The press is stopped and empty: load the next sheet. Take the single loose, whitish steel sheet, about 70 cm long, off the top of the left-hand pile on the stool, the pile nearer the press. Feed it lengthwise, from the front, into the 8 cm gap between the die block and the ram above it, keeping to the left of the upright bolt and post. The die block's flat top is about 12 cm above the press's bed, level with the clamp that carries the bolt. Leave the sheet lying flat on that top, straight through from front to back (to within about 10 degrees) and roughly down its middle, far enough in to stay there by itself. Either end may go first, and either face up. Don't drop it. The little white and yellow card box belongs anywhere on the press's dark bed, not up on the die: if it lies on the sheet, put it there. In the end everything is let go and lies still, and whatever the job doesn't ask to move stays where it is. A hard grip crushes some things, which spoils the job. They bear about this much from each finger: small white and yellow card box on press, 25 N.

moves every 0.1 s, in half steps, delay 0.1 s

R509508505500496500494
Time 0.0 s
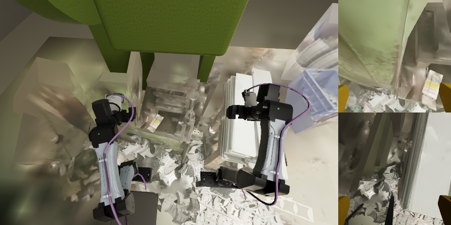C560 R589647334502588548600500495093 L442649341508558581600497493093

R515514511498490499494
R532532525498478499481
R547544538497468501483
R536536532499470502491
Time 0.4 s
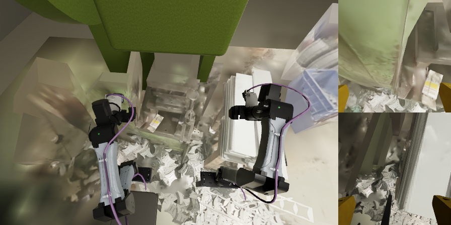C560 R594651335501589545600499500072 L442649341508558581600497493093

R533536535501464503481
R533538535503458503482
R535538534503462503490
R541546536503460503482
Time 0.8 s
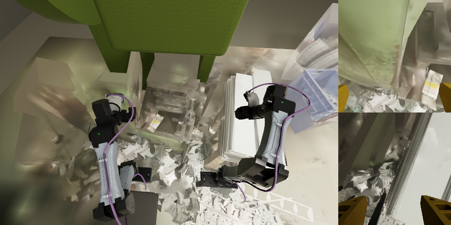C560 R602659340494591542599501514054 L442649341508558581600497493093

R541546536505456504482
R539542531507460504490
R540546532507458504481
R542542534510456503481
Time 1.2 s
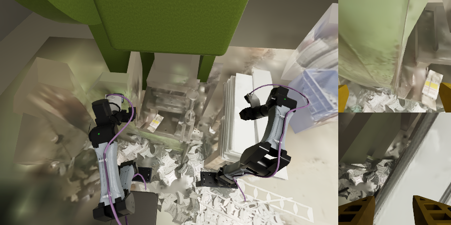C560 R609668344485591538595503530028 L442649341508558581600497493093

R540536532510458503490
R544538533512458502488
R545540531512458502489
R542538528511460504495
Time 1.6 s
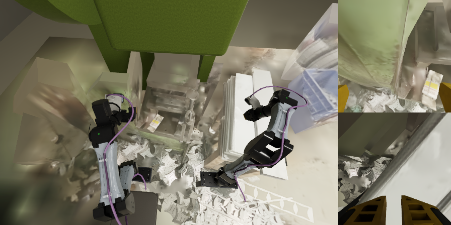C560 R617678348478591535588503547006 L442649341508558581600497493093

R542544526511460504494
R542548526511460505494
R539544523511462505500
R538550520511462505500
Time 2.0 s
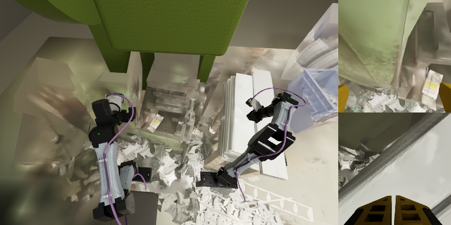C560 R625687352472590533578502562000 L442649341508558581600497493093

R535556515510462507500
R527548513510466507500
R522548509508472509500
R513542506508478509500
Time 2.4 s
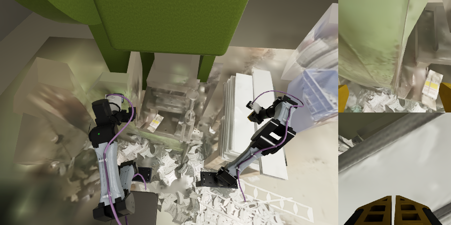C560 R631697354467590529567500574000 L442649341508558581600497493093

R508538507508484509500
R503522505506490508500
R499522504506494508500
R496522501503496509500
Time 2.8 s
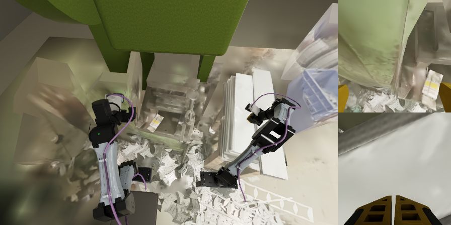C560 R633702355466590529562498578000 L442649341508558581600497493093

R494526498503498511500
R489530495500500513500
R488534492500500515500
R488532492500500515500
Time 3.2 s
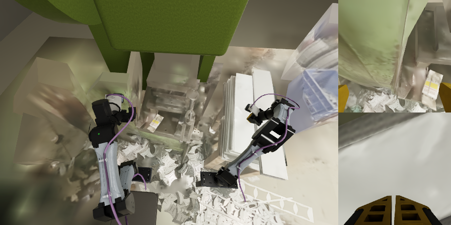C560 R634704356467590530561496579000 L442649341508559581600497493093

R489530495500500515500
R487528494498500514500
R487524494498500514500
R486520491498502514500
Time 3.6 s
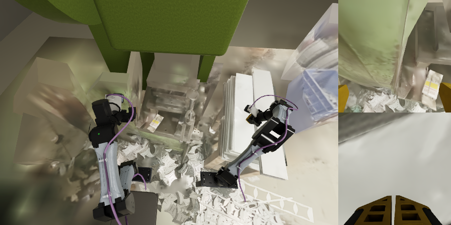C560 R634707356467589530561496579000 L442649341508559581600497493093

R486518491498502514500
R486518491498500514500
R486518491498500512500
R486518491498500512500
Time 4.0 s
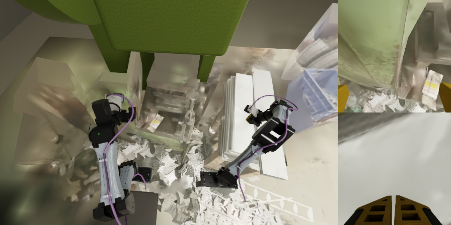C560 R634707356467589531561496579000 L442649341508559581600497493093

R486518491496500511500
R487516489496500511500
R487518489495500509500
R487516489495500509500
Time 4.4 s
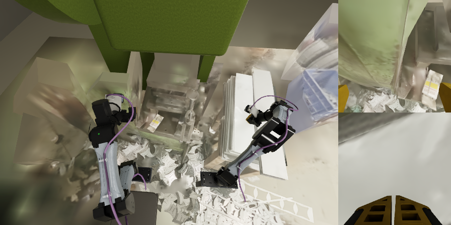C560 R634707356465588532562496578000 L442649341508559581600497493093

R487516489493500508500
R487516489492498506500
R487516489492498506500
R488516490492498506500
R491516489492500506500
R491516489492500506500
R491516489492500506500
R491516489492500506500
R491516489492500506500
R491516489492500506500
R487516489492500506500
R484518491492500506500
R476520495492500506500
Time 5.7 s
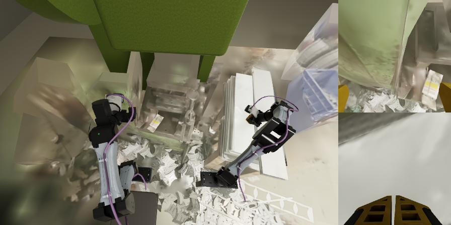C560 R634707356464587533562496578000 L442649341508559581600497493093

R471520497492500504500
R466520500491500503500
R461520503489500501500
R456520505487500500500
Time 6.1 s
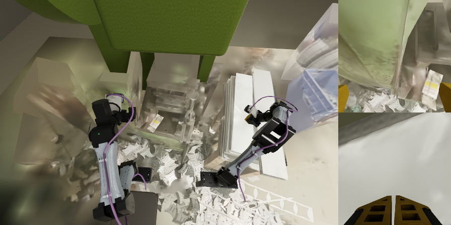C560 R632707357462586535562496578000 L442649341508559581600497493093

R456520507487500500500
R458520506488500498500
R462520507489500496500
R465520506489502496500
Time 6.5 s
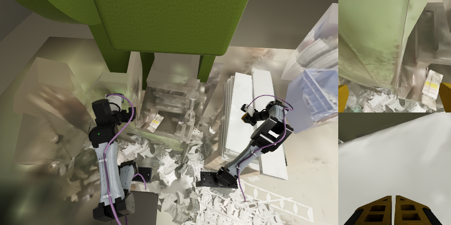C560 R626707359460585535562497579000 L442649341508559581600497493093

R467520506489502496500
R500500500500500500500
R500500500
hold
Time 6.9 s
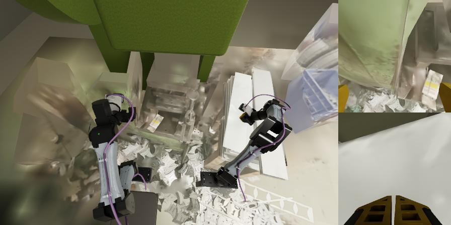C560 R624707359460585535561497579000 L442649341508559581600497493093

hold
R498504499
R494508500
R489512501
R485518502
R482518503
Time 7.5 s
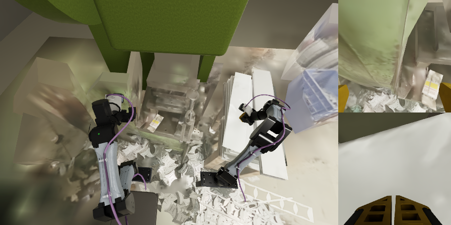C560 R623707360458583536562496579000 L442649341508559581600497493093

R478518504
R475518507493500496500
R472518508493500496500
R473518506490500497500
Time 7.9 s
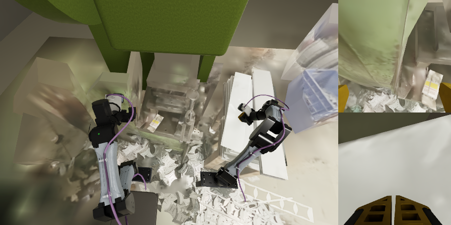C560 R621707361458582538561495579000 L442649341508559581600497493093

R474516504491500495500
R475516505489500495500
R476516503489502495500
R480512502490502493500
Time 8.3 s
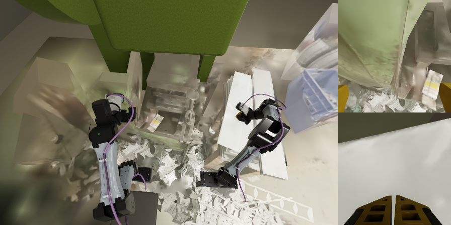C560 R617707363456581538561495579000 L442649341508559581600497493093

R485506502490502493500
R491478501490502493500
R495452503490502493500
R496438513492510487514
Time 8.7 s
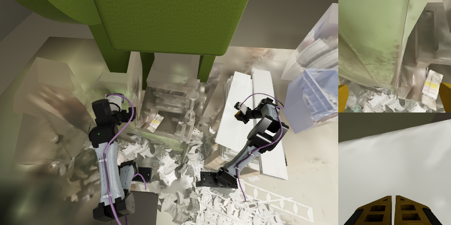C560 R616707363457583536560496580000 L442649341508559581600497493093

R499424525495518482507
R501426538502530473506
R503420549508538467500
R509414559517544459508
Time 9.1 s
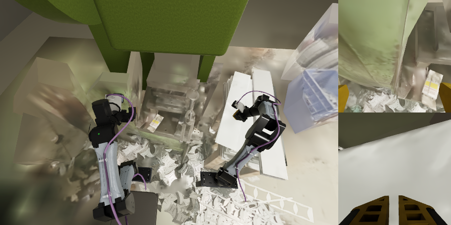C560 R613706365465588531566500575007 L442649341508559581600497493093

R513410565523548455507
R518414569525552453510
R520416569528554452506
R523416568532554451509
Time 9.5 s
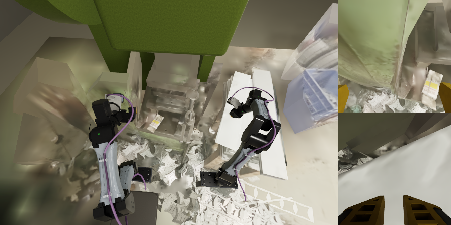C560 R609705370489593534577486562020 L442649341508559581600497493093

R523412568536554453506
R525406568538554451509
R525402568542556452506
R522400563544556453509
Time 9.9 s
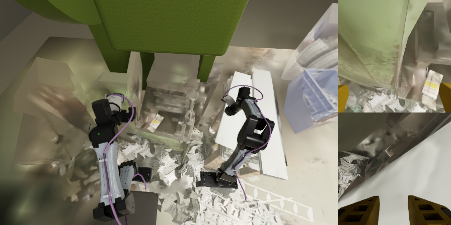C560 R607706375511593536582472549029 L442649341508559581600497493093

R521398561547556452506
R519398558548554452509
R518400556548554454506
R517404552550554455508
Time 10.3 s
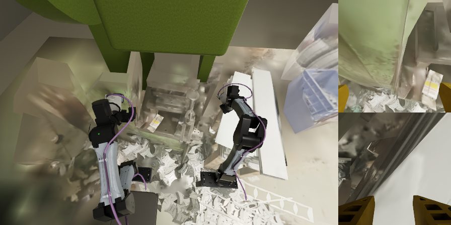C560 R605704379536585538582452532040 L442649341508559581600497493093

R519410548550554455505
R515422545549552457505
R515434540547550458500
R516434534544542466500
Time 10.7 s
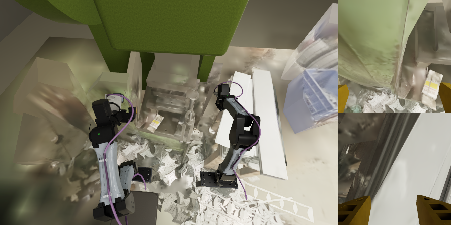C560 R603702381558573537574434513047 L442649341508559581600497493093

R516428534547542464500
R514420536552544462500
R511422537547536469500
R507420538546530473500
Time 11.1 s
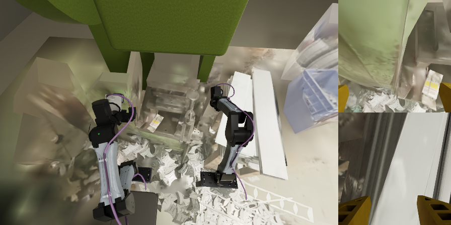C560 R603704382572561532565424501047 L442649341508559581600497493093

R508414536548528475500
R510412537545524478500
R506416535541518483500
R507420532537514489500
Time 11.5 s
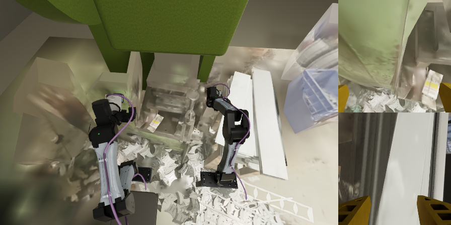C560 R603703382578554530559419492047 L442649341508559581600497493093

R508422530535512490500
R505424531534510492500
R505426531534510492500
R504434528530508492500
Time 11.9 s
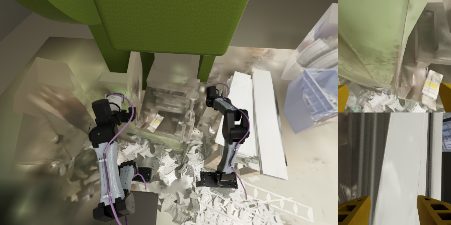C560 R603699384580551531557419486047 L442649341508559581600497493093

R503450518523506495500
R501466509514502496500
R501476503507500498500
R500482500
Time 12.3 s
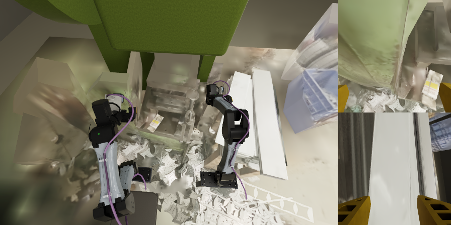C560 R604695386583546533554419478047 L442649341508559581600497493093

R499484497
R499486497
R499492497
hold
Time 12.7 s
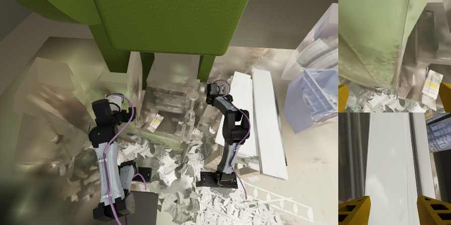C560 R604692386583545534554419475047 L442649341508559581600497493093

R499508497
R499510497
R499508497
R499508497
R499510497
R501508498
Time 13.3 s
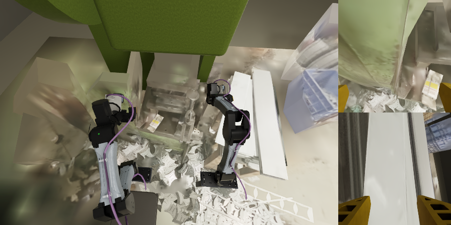C560 R604692386583545534554419476047 L442649341508559581600497493093

R501508498
R499508497
R501520503497502501500
R503530509496502501500
R506554521494504498500
R509578532492506498500
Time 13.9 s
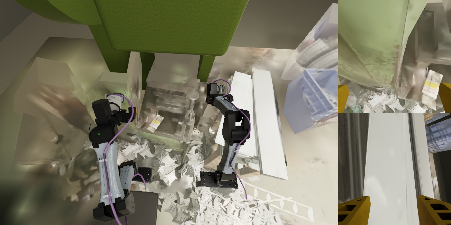C560 R604693387583545534554419477047 L442649341508559581600497493093

R513594540491508495500
R517592539494510494500
R528562530496514492500
R538538520496516492500
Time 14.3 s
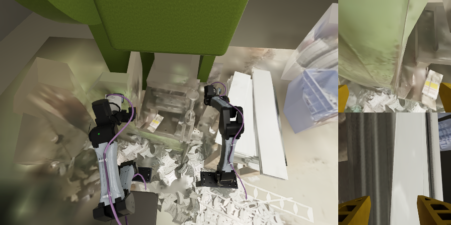C560 R604707392584546530552416483047 L442649341508559581600497493093

R550518507496520492500
R562516490490522493500
R565522479484522491500
R560528475482522492500
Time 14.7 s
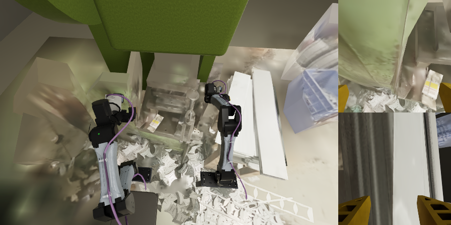C560 R609706395586544526549416478047 L442649341508559581600497493093

R543530478483516495491
R529528480487512496491
R522524482489510496484
R519520485491510495488
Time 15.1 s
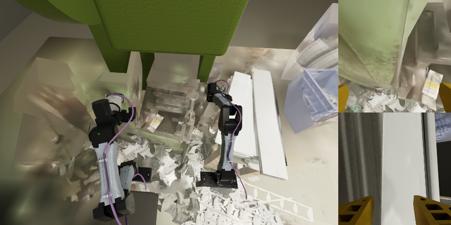C560 R612706394588543521547414480033 L442649341508559581600497493093

R521512488491508495484
R523506488492508493490
R524490489493508489488
R526476489492508485492
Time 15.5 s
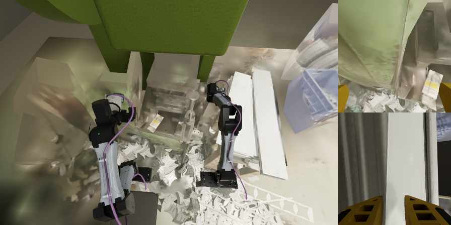C560 R612707393588544519547414482016 L442649341508559581600497493093

R528464490491508482491
R531452489491508481495
R532446491494508479491
R530448491495508482492
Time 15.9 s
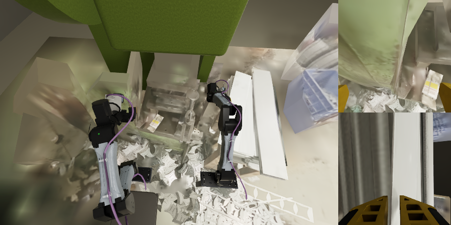C560 R613705392590540518543411485007 L442649341508559581600497493093

R527454494498508487493
R525462495499506491494
R522454496502506494494
R522446496503506499495
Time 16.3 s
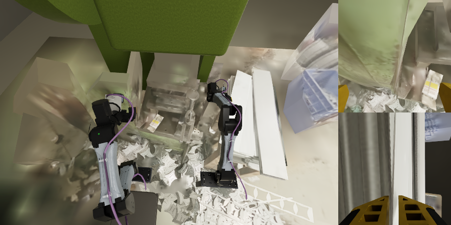C560 R614703392592536516539409487005 L442649341508559581600497493093

R517416493508504502495
R514388490512504508495
R493366475522498511496
R475354467529494513500
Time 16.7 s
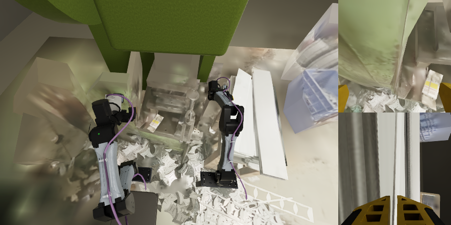C560 R614694391590539518541411483002 L442649341508559581600497493093

R454350446534488511500
R445340435541488504500
R459372456538492499498
R463366465548494500498
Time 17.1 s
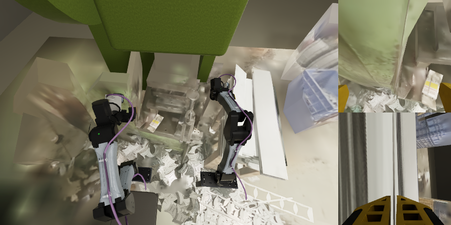C560 R605678381584546530552416482002 L442649341508559581600497493093

R466362462556496501498
R460354439561494505498
R458336432568492504498
R473358458562498503498
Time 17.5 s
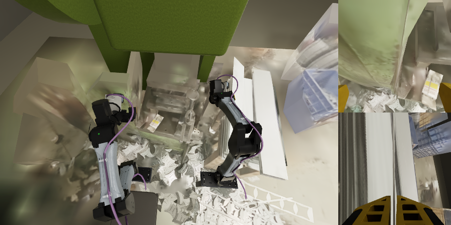C560 R597666371579544544558422474002 L442649341508559581600497493093

R481358461566500504498
R482364457565498506498
R476356436567494508498
R474332429572492510498
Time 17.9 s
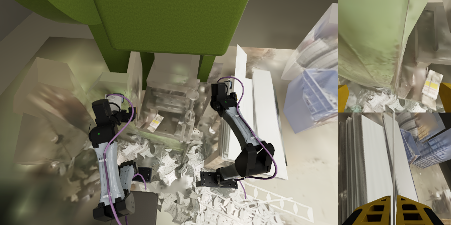C560 R592653362574537557562431464002 L442649341508559581600497493093

R485352455564496510498
R485354453563496511498
R480360450562492511498
R468356435562486511498
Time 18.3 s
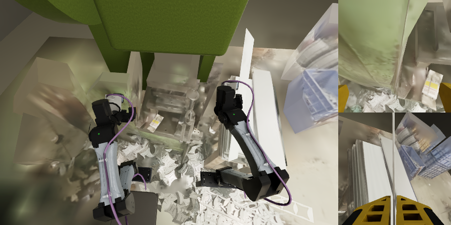C560 R587636353567526569569444454002 L442649341508559581600497493093

R463338425569482513498
R481360446559490512498
R483366448558490514498
R477372447556488515498
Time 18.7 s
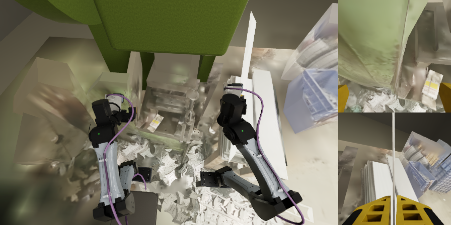C560 R581622343558514581577456453002 L442649341508559581600497493093

R482394459548490513498
R492410470541496515498
R509430484534504513498
R511444493526506510498
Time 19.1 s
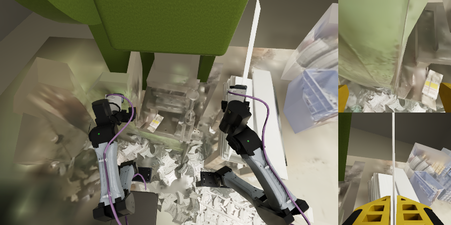C560 R578615338552506585580462454002 L442649341508559581600497493093

R510446495524504510498
R510446495526504512498
R508448496524504512498
R506452495522502511498
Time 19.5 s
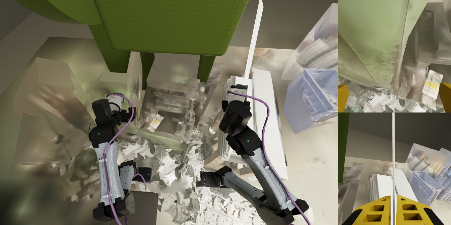C560 R578614338553505585580464452002 L442649341508559581600497493093

R506456495520502510498
R503464497517500507498
R503474497511500505498
R501488498505500504498
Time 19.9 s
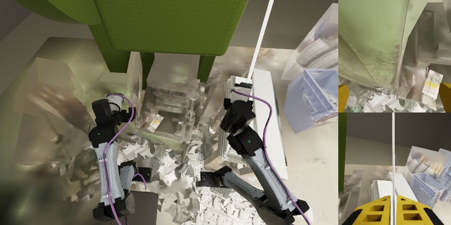C560 R578609337554500584581471449002 L442649341508559581600497493093

R500496500
hold
R499506504
R499508504
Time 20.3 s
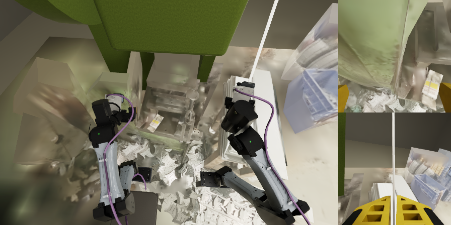C560 R579608337554499584581472448002 L442649341508559581600497493093

R497506503
R497508503
R497506503
R497506503
R497506503
R497506503
R486484485508490502498
R473462466517482505498
R471452458521480507498
R467436444531474510498
R470426440536474511498
R475438452531478510498
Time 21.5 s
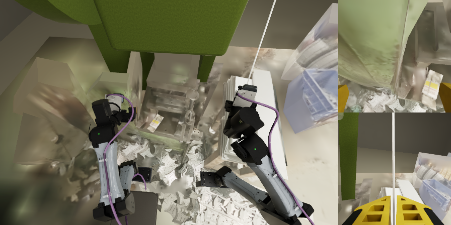C560 R574600330543492590588481457002 L442649341508559581600497493093

R475442452530476511498
R471446451530474511498
R471460464523478507498
R470456461524474510498
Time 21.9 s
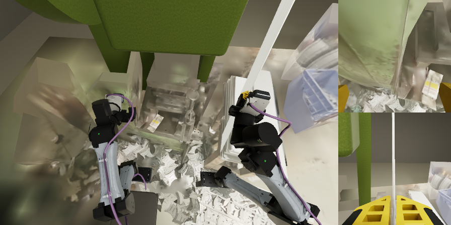C560 R570591322532481593594494467002 L442649341508559581600497493093

R467456458526472510498
R454454454528462511498
R450452451532458512498
R449456455530458511498
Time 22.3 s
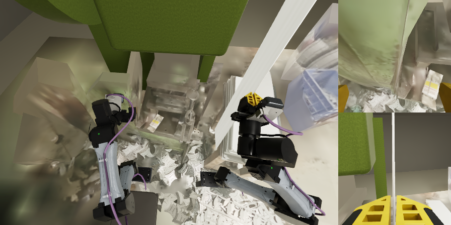C560 R567584314519471594598507482002 L442649341508559581600497493093

R447460454530458511498
R433474458527454508498
R421486458525452506498
R412504460520452502498
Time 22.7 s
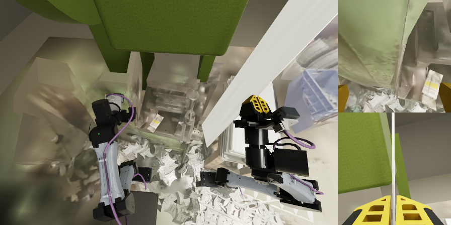C560 R561579307503463593597522506002 L442649341508559581600497493093

R406516458518450502498
R404532457513452500498 L505504497499500496500
R404544457509452499498 L509508497500498492500
R419538464508462496498 L509508497501498490500
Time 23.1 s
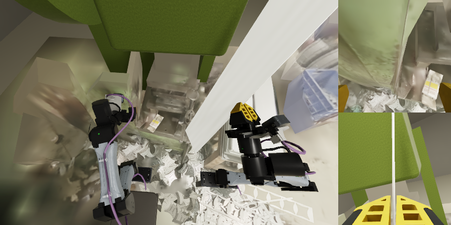C560 R550584302482463591590530530002 L442650341508559580600496494093

R421546465508464496498 L517516493502496482495
R418552460504462499498 L526516489504496474495
R414556459504460501498 L531512489506496473500
R411560455502460501498 L536506492510496468494
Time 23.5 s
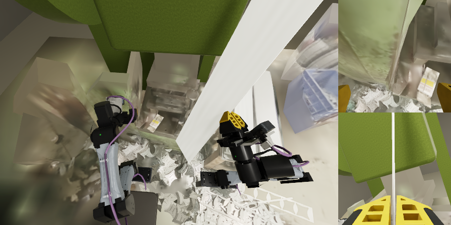C560 R543591300473466590585536539002 L444654339510561579599487497089

R412564452499460502498 L539504495513496464494
R417562451499460504498 L537506495511496464500
R418566447496458505498 L539506495512496462495
R421568446496458507498 L539502497513494460495
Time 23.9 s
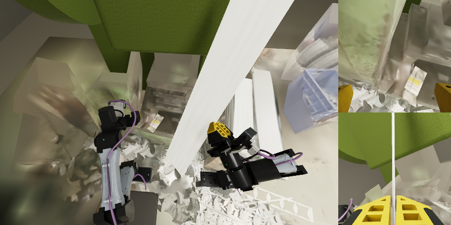C560 R534601295460472587575545548002 L449659337517557580596470500081

R424564447496460507498 L536502499511496464500
R424568443492460506498 L536500499512496462495
R421570438489460507498 L537502501513494460495
R425568439493464502498 L535500501512496462500
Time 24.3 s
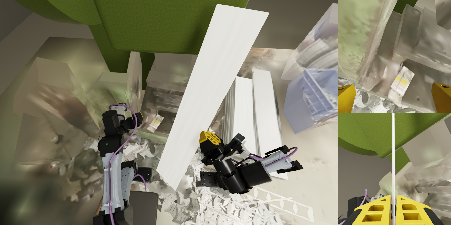C560 R529608291452476585564557552002 L453663336523554581590457503076

R422576436491464501498 L534498500513496460494
R420582433489464501498 L533496502513496458494
R427576437491466501498 L531496501511498464500
R428582436491466501498 L533496502510498461494
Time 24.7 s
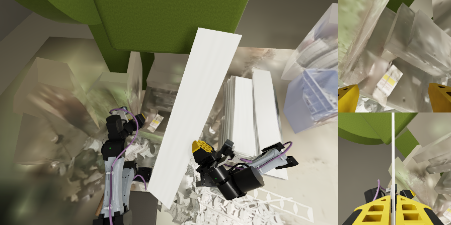C560 R522617285445482581554567551002 L457667335529548583581442505070

R431588432489466503498 L530494503511498459495
R435586434489466503498 L529494503511498464500
R439592435487466502498 L529492503512498462494
R442596438484468503498 L530490503512498462494
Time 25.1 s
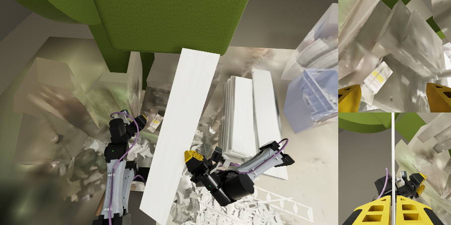C560 R516626279438487577544576548002 L461669334534543584570429508063

R446598439484468503498 L529492503512498462500
R450604440482468505498 L526490504510500461495
R453608441477468505498 L524488505511500459495
R459602443477468507498 L524486505512500462500
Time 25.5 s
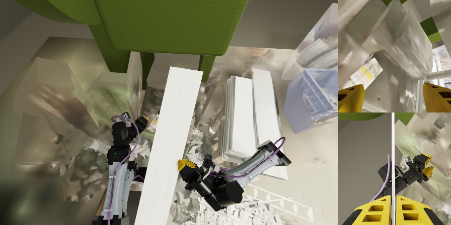C560 R510638273432492573535584542002 L464672334539535585557418508056

R462608446474468509498 L526488504511500459495
R467614450472468510498 L527488502511500457495
R473602458475472507498 L522484503511500464500
R483600467470474509498 L522484503511500459500
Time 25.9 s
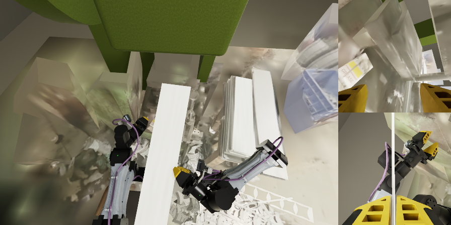C560 R506651269426496567525591532002 L467675334543529586541409510052

R493602475464476514498 L524484503511500453500
R507604490458480520498 L525486501510502449500
R518602503455484522498 L523486501510502447500
R525578527454488526498 L519478500512502447500
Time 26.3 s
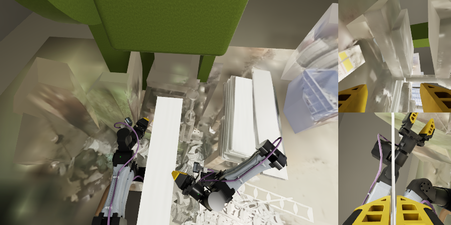C560 R507666268420501561514598515002 L469679335547520586517402513052

R528558544454492527498 L520474498514502448500
R523544566462496520498 L518468497515502459500
R515544572474496511498 L514464496515502467500
R506546554485492500498 L509462499515502478500
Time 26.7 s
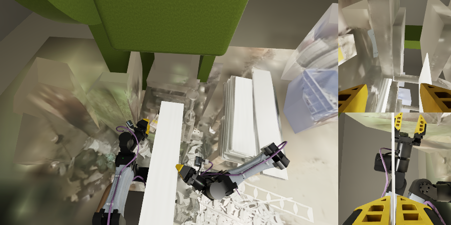C560 R511668280423501564499600497002 L472680334549511586500401513052

R497548535492484493498 L504466499513500485500
R492546518495480490498 L503474499511502491500
R491538514494480492498 L503480499510502495500
R492530512493482496498 L503482499509502497500
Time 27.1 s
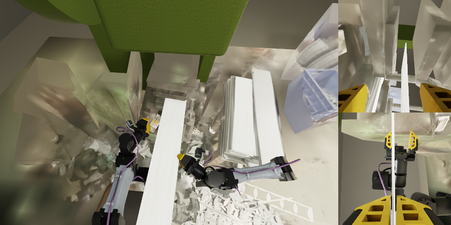C560 R513672288423505564501600494002 L472678335550507587495401511052

R493524508494484500498 L505486497509502497500
R493518502495486503498 L503490497507502498500
R494512498496488505498 L503492497
R496506501496490507498 L503492499
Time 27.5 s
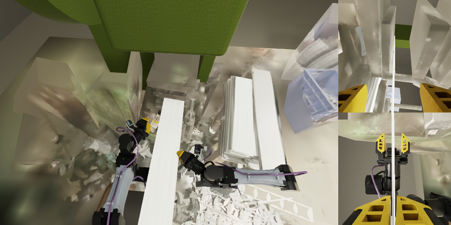C560 R512675291421509561505600492002 L472677335550504587493401508052

R498504506496492507498 L503494499
R501502511496494507498
R500502506498494508498
R498502499498494508498
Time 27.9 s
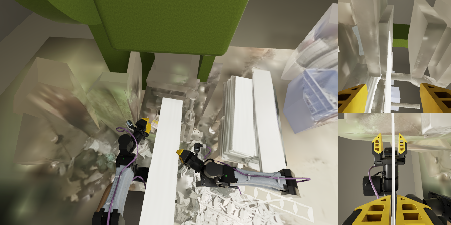C560 R512675294421510560506599491002 L472676334550502587493400507052

R498502493498494508498
R498502493498494508498
R498502493498496508498
R498502493497496510498
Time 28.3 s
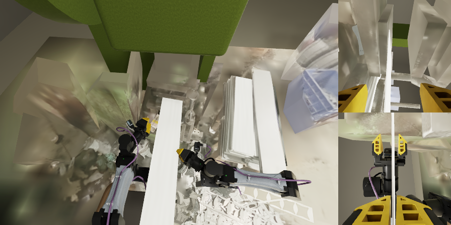C560 R512675294420510559506599491002 L472676334550502586493400507052

R498502493498496508498
R498500493498496508498
R497498495496496505498
R499498496
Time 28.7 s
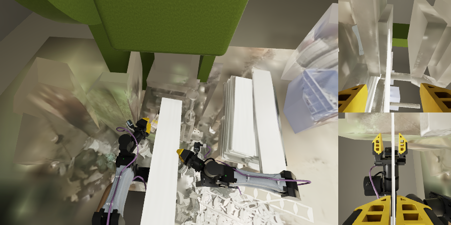C560 R512675293419508558503600491002 L472676334550502586493400507052

hold
hold
hold
hold
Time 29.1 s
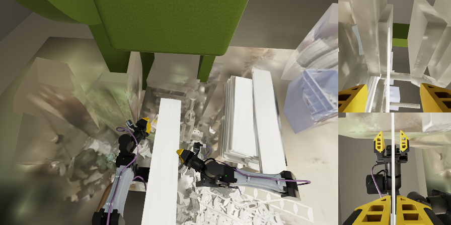C560 R512675293418507557502599490002 L472676334550502586493400507052

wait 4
L504500495500506500500
L510500488500512500500
L524500476499526502500
L533500468497536501500
L540500460497544501495
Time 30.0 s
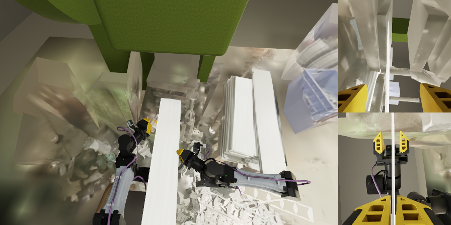C560 R512675293418507557502599490002 L475676332558502582493401507052

L545496456499550502495
L547492450501552503493
L546490445503554503495
L546490441503554503491
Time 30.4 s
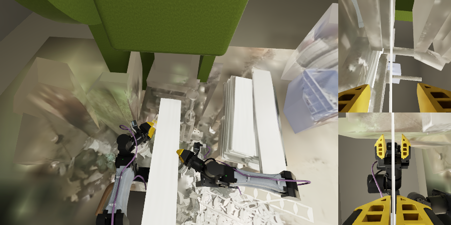C560 R512675293418507557501599490002 L481676325577503564496401509042

L542490438501552503493
L539492441501550503489
L534494444501546503492
L526494458501536503484
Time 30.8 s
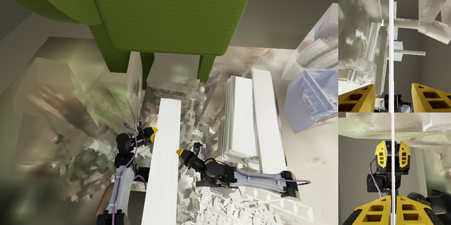C560 R512675293418507557501599490002 L486676317589503546498400509028

L518496470499524502488
L509496484500514500483
L505496489500510500489
L504496495500506500495
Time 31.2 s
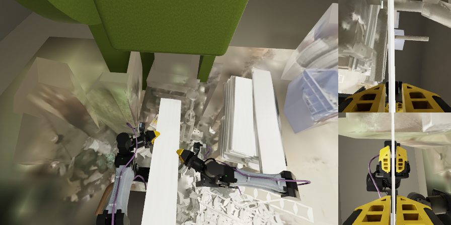C560 R512675293418507557501599490002 L488676315591503540499400509007

L503496497
L503496497
L503496497
L503496497500504500494
L501496498500504500494
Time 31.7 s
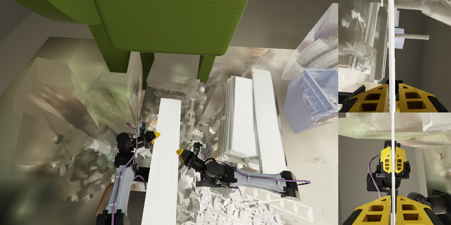C560 R512675293418507557501599489002 L488676314592503539499401510002

L500492500
L500494500
L501496498
R500502500503500499514 L501496498
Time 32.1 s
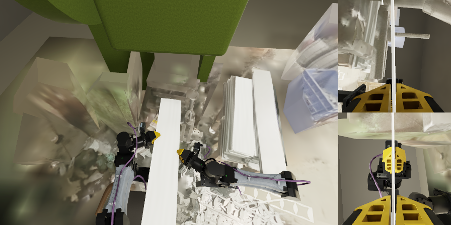C560 R512674293418506558500599489003 L488676314592503538499400510002

R500502500503500499509 L501496498
R500502500503500499506 L501496498
L500496500
L499496502
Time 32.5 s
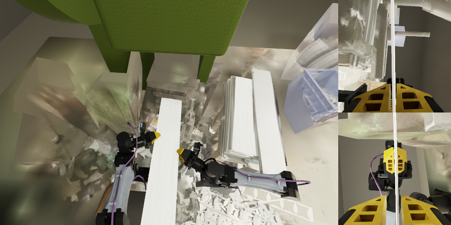C560 R512674293418506558499599489011 L488676314593503537500400508002

L499496502
hold
R492504493503498499518 L499496502
R486504485503496499518 L499496502
R470506461503488499515 L499496502
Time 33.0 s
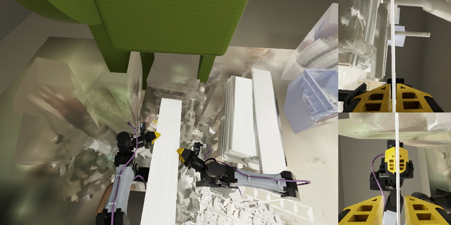C560 R511673292417505556498599489028 L488676314593503537500400509002

R462504442503486499506 L499496502
R468502448502488501500 L499496502
R481494448501496503500
R490484445503500505500
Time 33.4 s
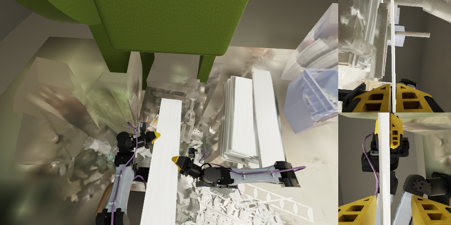C560 R505675282412506546502599490033 L488676314593503537499400510002

R493482429501500504500
R497486461501506503500
R500480466501512504500
R498478460501512504500
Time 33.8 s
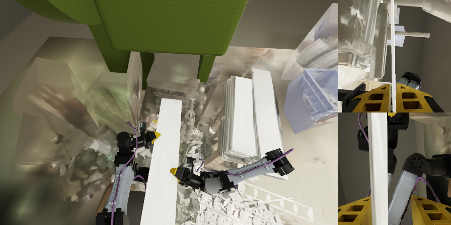C560 R504675270409505541501600491033 L488675314593503537499400510002

R494478431499504504500
R497480457499508504500
R499478462499510504500
R498482453499508504500
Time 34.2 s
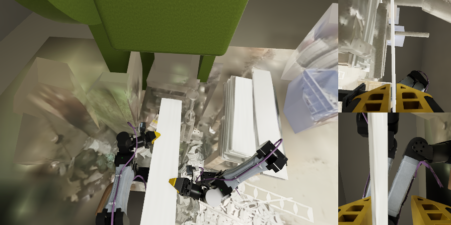C560 R502673259408505538502600492033 L488675314593503537499400509002

R494480431499504504500
R494486452
R495488455499506502500
R498484447497504501500
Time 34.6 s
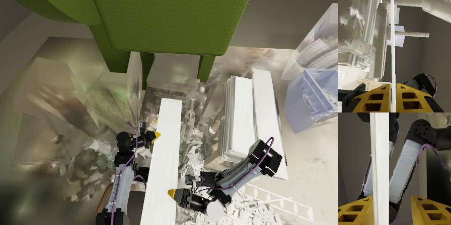C560 R501672248407503536500600492033 L488675314593503537499400509002

R494486425500500500500
R494492446
R495498450500504500500
R495498444501504498500
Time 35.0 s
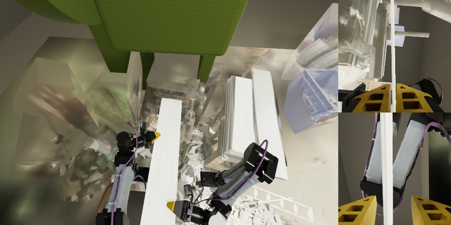C560 R499669237406502533499600491033 L488675314593503537499400509002

R492496424503500499500
R495496448
R497500457503504499495
R495502463505504497495
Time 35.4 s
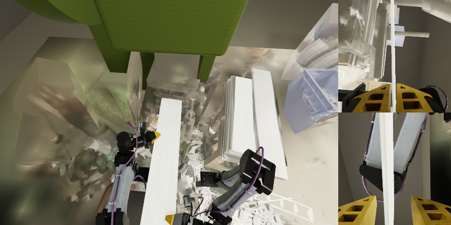C560 R498668226405502530498599489031 L488675314593503537499400509002

R493502454506502495500
R494504460508502496500
R498508472508504494500
R497512476510504495491
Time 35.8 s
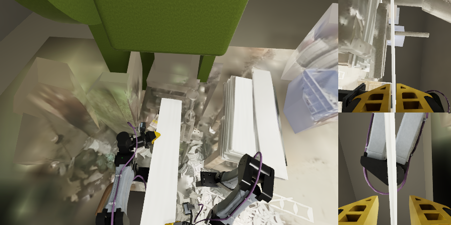C560 R497666220404501529497599488029 L488675314593503537499400509002

R498512479510504495491
R498512479511502493495
R498512480511502493500
R498510480511502493500
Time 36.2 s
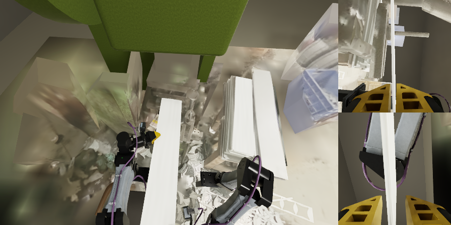C560 R497666217404501529496599486021 L488675314593503537499400509002

R496516478513502492500
R499522483513502492500
R500522487515502492488
R500522492515504492488
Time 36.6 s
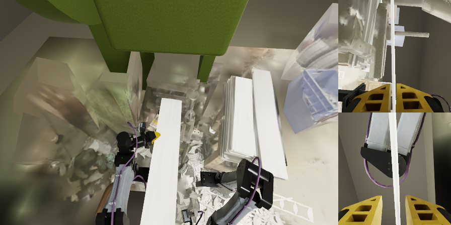C560 R496665215404501529496599486015 L488675314593503537499400509002

R500520494513504492484
R500516494513502492490
R500514494511502493500
R501508496
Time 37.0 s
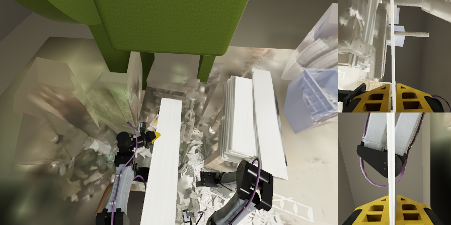C560 R496667215404502530499600491002 L488675314593503537500400509002

R501506496
R501506496
R501504498
R503504499
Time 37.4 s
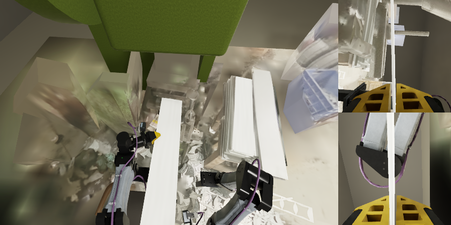C560 R496667214405502530499600491002 L488675314593503537500400508002

R503504499
R503504499
R503504499
R503504499
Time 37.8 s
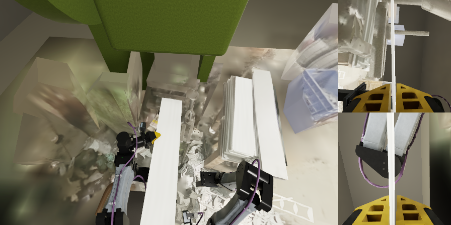C560 R496667214405502531499600491002 L488675314593503536500400508002

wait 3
L500500500498498499514
L500502500498498499510
L500502500501498503506
R494500505 L500502500507500504500
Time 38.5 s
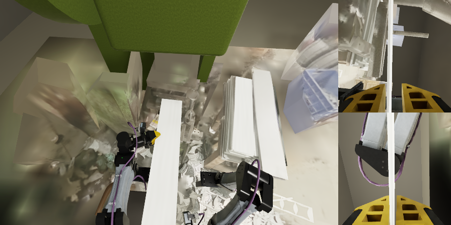C560 R497668213405502530500600491002 L488675314593503537498401513012

R494498505 L500502500509500505500
R494498505 L500502500509500505500
R494498505 L500502500507500504524
R497498503 L500502500505500504524
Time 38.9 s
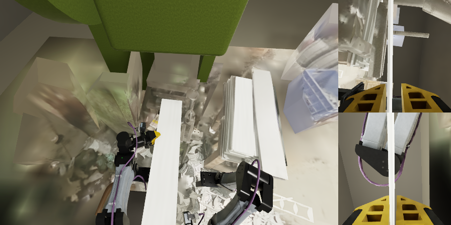C560 R497668213405502530500600491002 L488674314592503538499400509028

R497498503 L501506498502502501514
R497498503 L502514494
R497498503 L502514494494502498500
R499498504 L502514494494504498500
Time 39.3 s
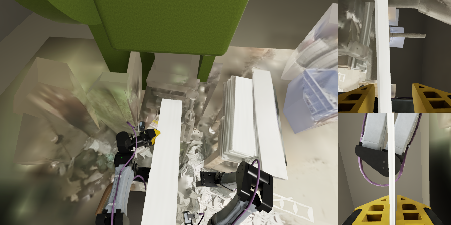C560 R497668214405502530500600491002 L488673315592502538500400507035

L497514501494498498519
L494514506494492498519
R502498515 L484512524494480498513
R505498531 L472508542496468499500
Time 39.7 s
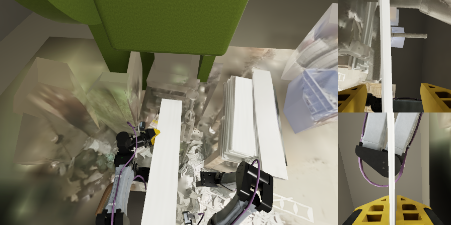C560 R496668214405503530500600491002 L488674315592503540500400507055

R509496559 L465506552496460499500
R513492579500502500498 L462504555496456499500
R512490577 L466504548497460497500
R512492577 L465504546497462497500
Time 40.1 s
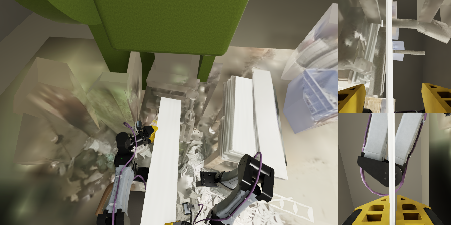C560 R498667225405502531499600490002 L484675322583504556499400508056

R511498579 L463504543499462497500
R512502581501500496498 L462502542499462497500
R508502582 L458500541499462496500
R505504579501500496498 L456500539499460496500
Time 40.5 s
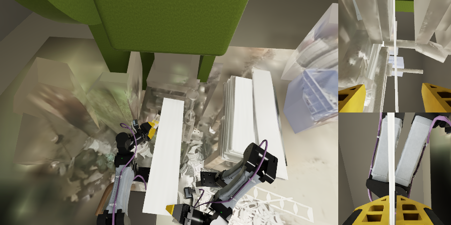C560 R499665239406502534499599489002 L479675327573505568498400509056

R503510576 L455500536501462496500
R500512573 L456496534501464498500
R496510574501496496498 L457494531502466501500
R495508570 L458490527501468503500
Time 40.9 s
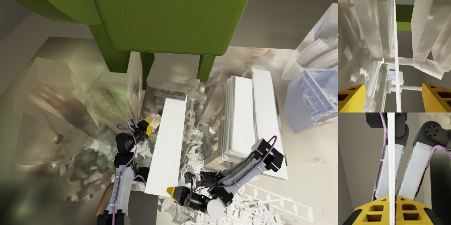C560 R499666255407503537499599490002 L474676331561505579497400508056

R494506567501494498498 L465480518501474509500
R494504565500492500498 L470470509503480518500
R494502565499492502498 L474458502503486524500
R495496563499492504498 L478456495503490530500
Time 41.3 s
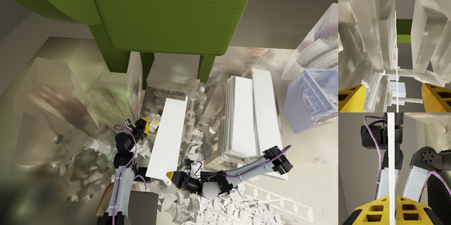C560 R499669270409507540504599491002 L471672333553507585503400506056

R493490563498490508498 L482464492498492533500
R494482561496490513498 L483470488496494534500
R494476561495490517498 L483470486495494536500
R494472559493490521498 L482470484494496538500
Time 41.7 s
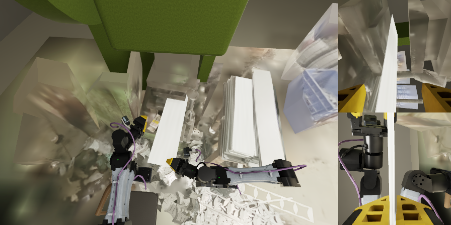C560 R500674285410513543510599492002 L469665332550513586518402505056

R489468547493488523498 L484476484496496534500
R490464545492488527498 L484478484495496536500
R491460541490490531498 L483484486491496535500
R492456533490490531498 L485484489492496533500
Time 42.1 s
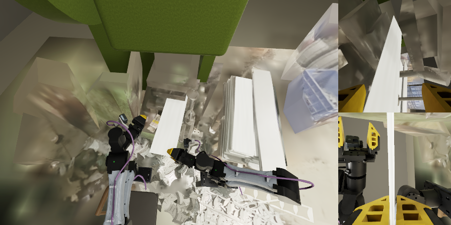C560 R500676298411515544513599493002 L467658329545521587537407504056

R492458525490490531498 L488490492492496527500
R492458520489490530498 L491500495492498520500
R491460516489492528498 L493502496493498515500
R492460512489492528498 L494498498495498511500
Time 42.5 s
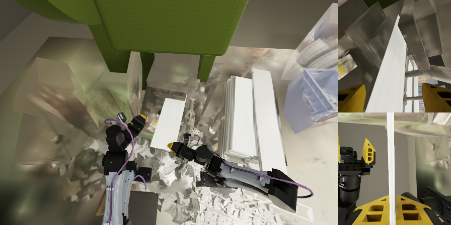C560 R501677303411513543512599494002 L466657328542527586545411506056

R493460510488494526498 L494494498497498510500
R492460506488494526498 L496490499498498506500
R492460506488494526498 L498492499
R491462510488496524498 L497492501
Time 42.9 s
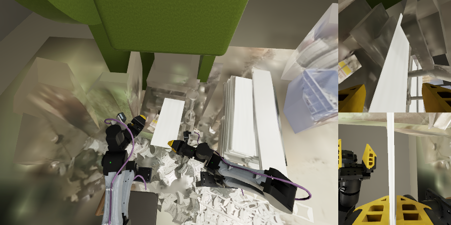C560 R501677305410512542511599494002 L465657327541529587548412507056

R492462512488496524498 L499492502
R491462508488496524498 L497492501
R491460503487496523498 L497492501
R489458501487496523498 L499492502
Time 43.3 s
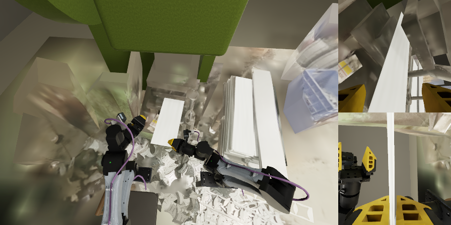C560 R501677307410512542510599494002 L465656327541529586548412507056

R490460499487496523498 L499496502
R490460499487498523498
R490460499487498523498
R490460499487498523498
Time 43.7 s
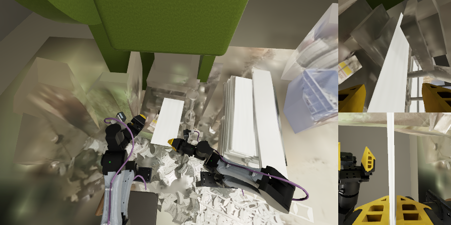C560 R501677307410511542509599494002 L465656328540529587548413507056

R492466498488498519498
R495474496489496515498
R497484495493496510498
R497492495494496506498
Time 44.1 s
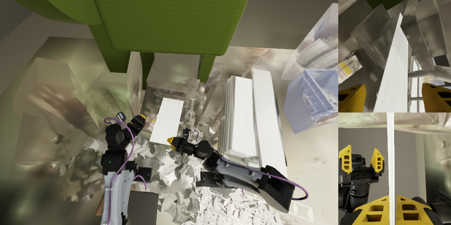C560 R500673307409505542501600491002 L465656328540530587548413507056

R497500495
R499504496
R499504496
R499504497
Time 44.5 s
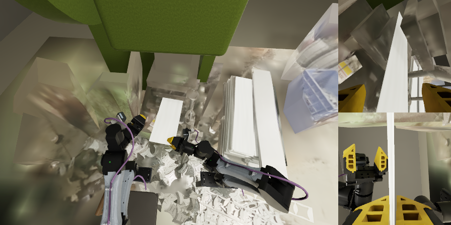C560 R500672307409504541500600490002 L465656328540530587548413507056

R501506498
R501506498
R501506498
R500506500
R500506500
R500506500
R500508500
R500512500499500497498
R500520500501500496514
R500526500504500495500
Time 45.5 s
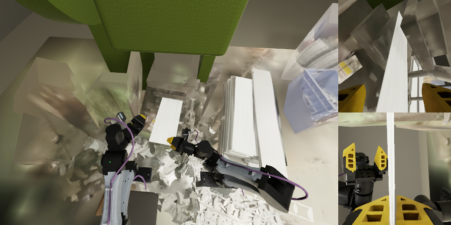C560 R499673307408505539500599488004 L465656328540530587548413507056

R502526501510502495511
R507516504520506496500
R510520503521506494520
R511524505521508492520
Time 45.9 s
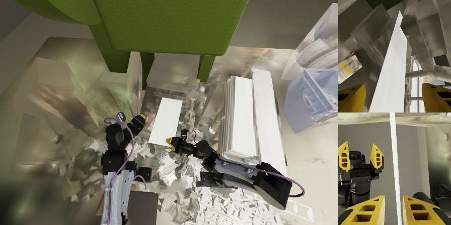C560 R498674306407504537500599489029 L465656328540530587548413507056

R513528506522508490530
R513532506523508488520
R513534506521508488530
R513536506521508488520
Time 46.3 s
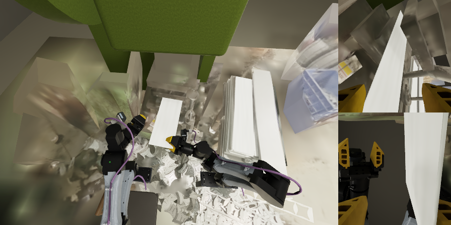C560 R498675306407502536500600494068 L465656328540530587548413507056

R513538506519510487526
R514540509519510485517
R514540509517510484512
R514540509516512484500
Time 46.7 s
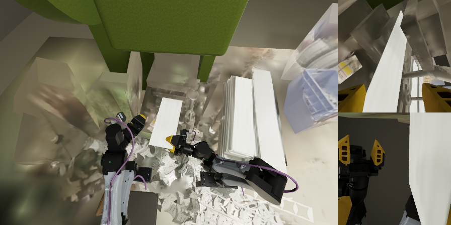C560 R498675306407500536499600498091 L465656328540530587548413507056

R515538505514512483500
R516538503511512485500
R516538482511512485500
R515538459509512484500
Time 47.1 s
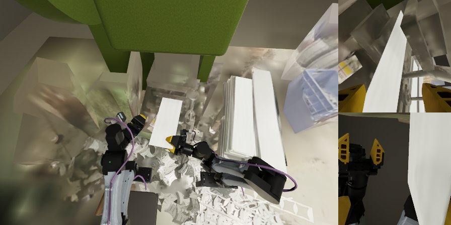C560 R498676305406500535499600499092 L465656328540530587548413507056

R513540437509514484500
R517540438507520483500
R523534446507524483500
R531526455508530482500
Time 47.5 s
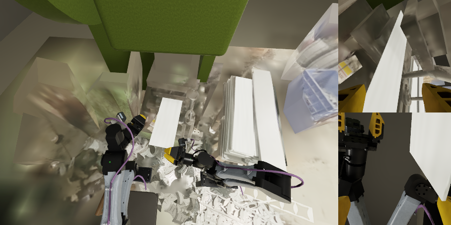C560 R496675285404499527498600499092 L465656328540530587548413507056

R543498469510532482500
R553478477510534480500
R551478499511534478500
R541484509514534475500
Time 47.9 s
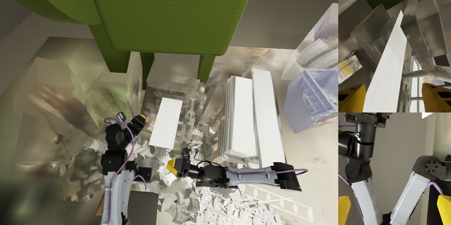C560 R501665274404494526493600498092 L465656328540530587548413507056

R527516527515534471500
R518538531515530471500
R514534536515526478500
R513520531516522484500
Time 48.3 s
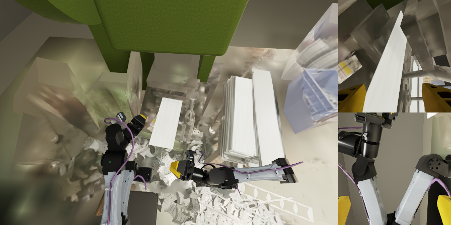C560 R503666274405501532500600497092 L465656328540530587548413507056

R513512527516520488500
R513508527516518490500
R512502523515516492500
R509500518514512494500
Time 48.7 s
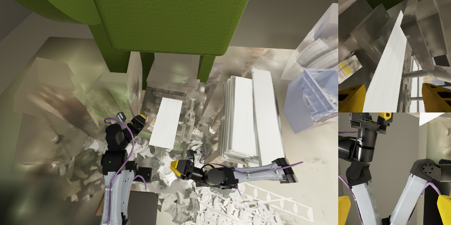C560 R504668276407504536504600499092 L465656328540530587548413507056

R506498514512510495500
R504496508509506497500
R501496503
R500496500
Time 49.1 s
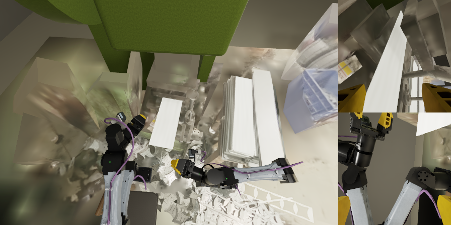C560 R505668278409505541507600504092 L465656328540530587548413507056

hold
hold
hold
hold
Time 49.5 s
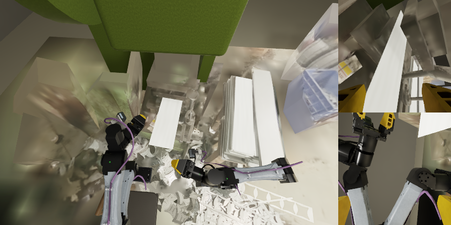C560 R505667278409504541506600505092 L465656328540530587548413507056

hold
hold
hold
hold
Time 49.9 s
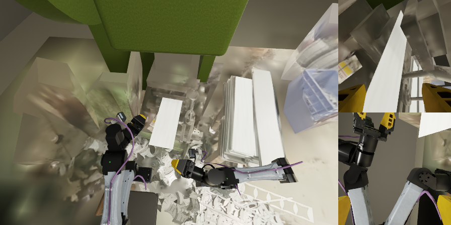C560 R505667278409504541506600505092 L465656328540530587548413507056

hold
hold
hold
hold
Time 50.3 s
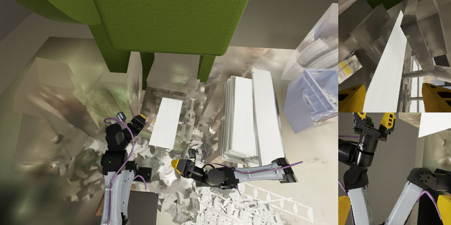C560 R505667278409504541506600505092 L465656328540530587548413507056

hold
hold
hold
hold
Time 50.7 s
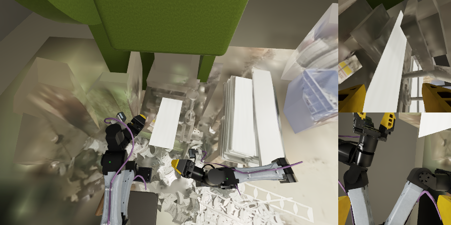C560 R505667278409504541506600505092 L465656328540530587548413507056

done
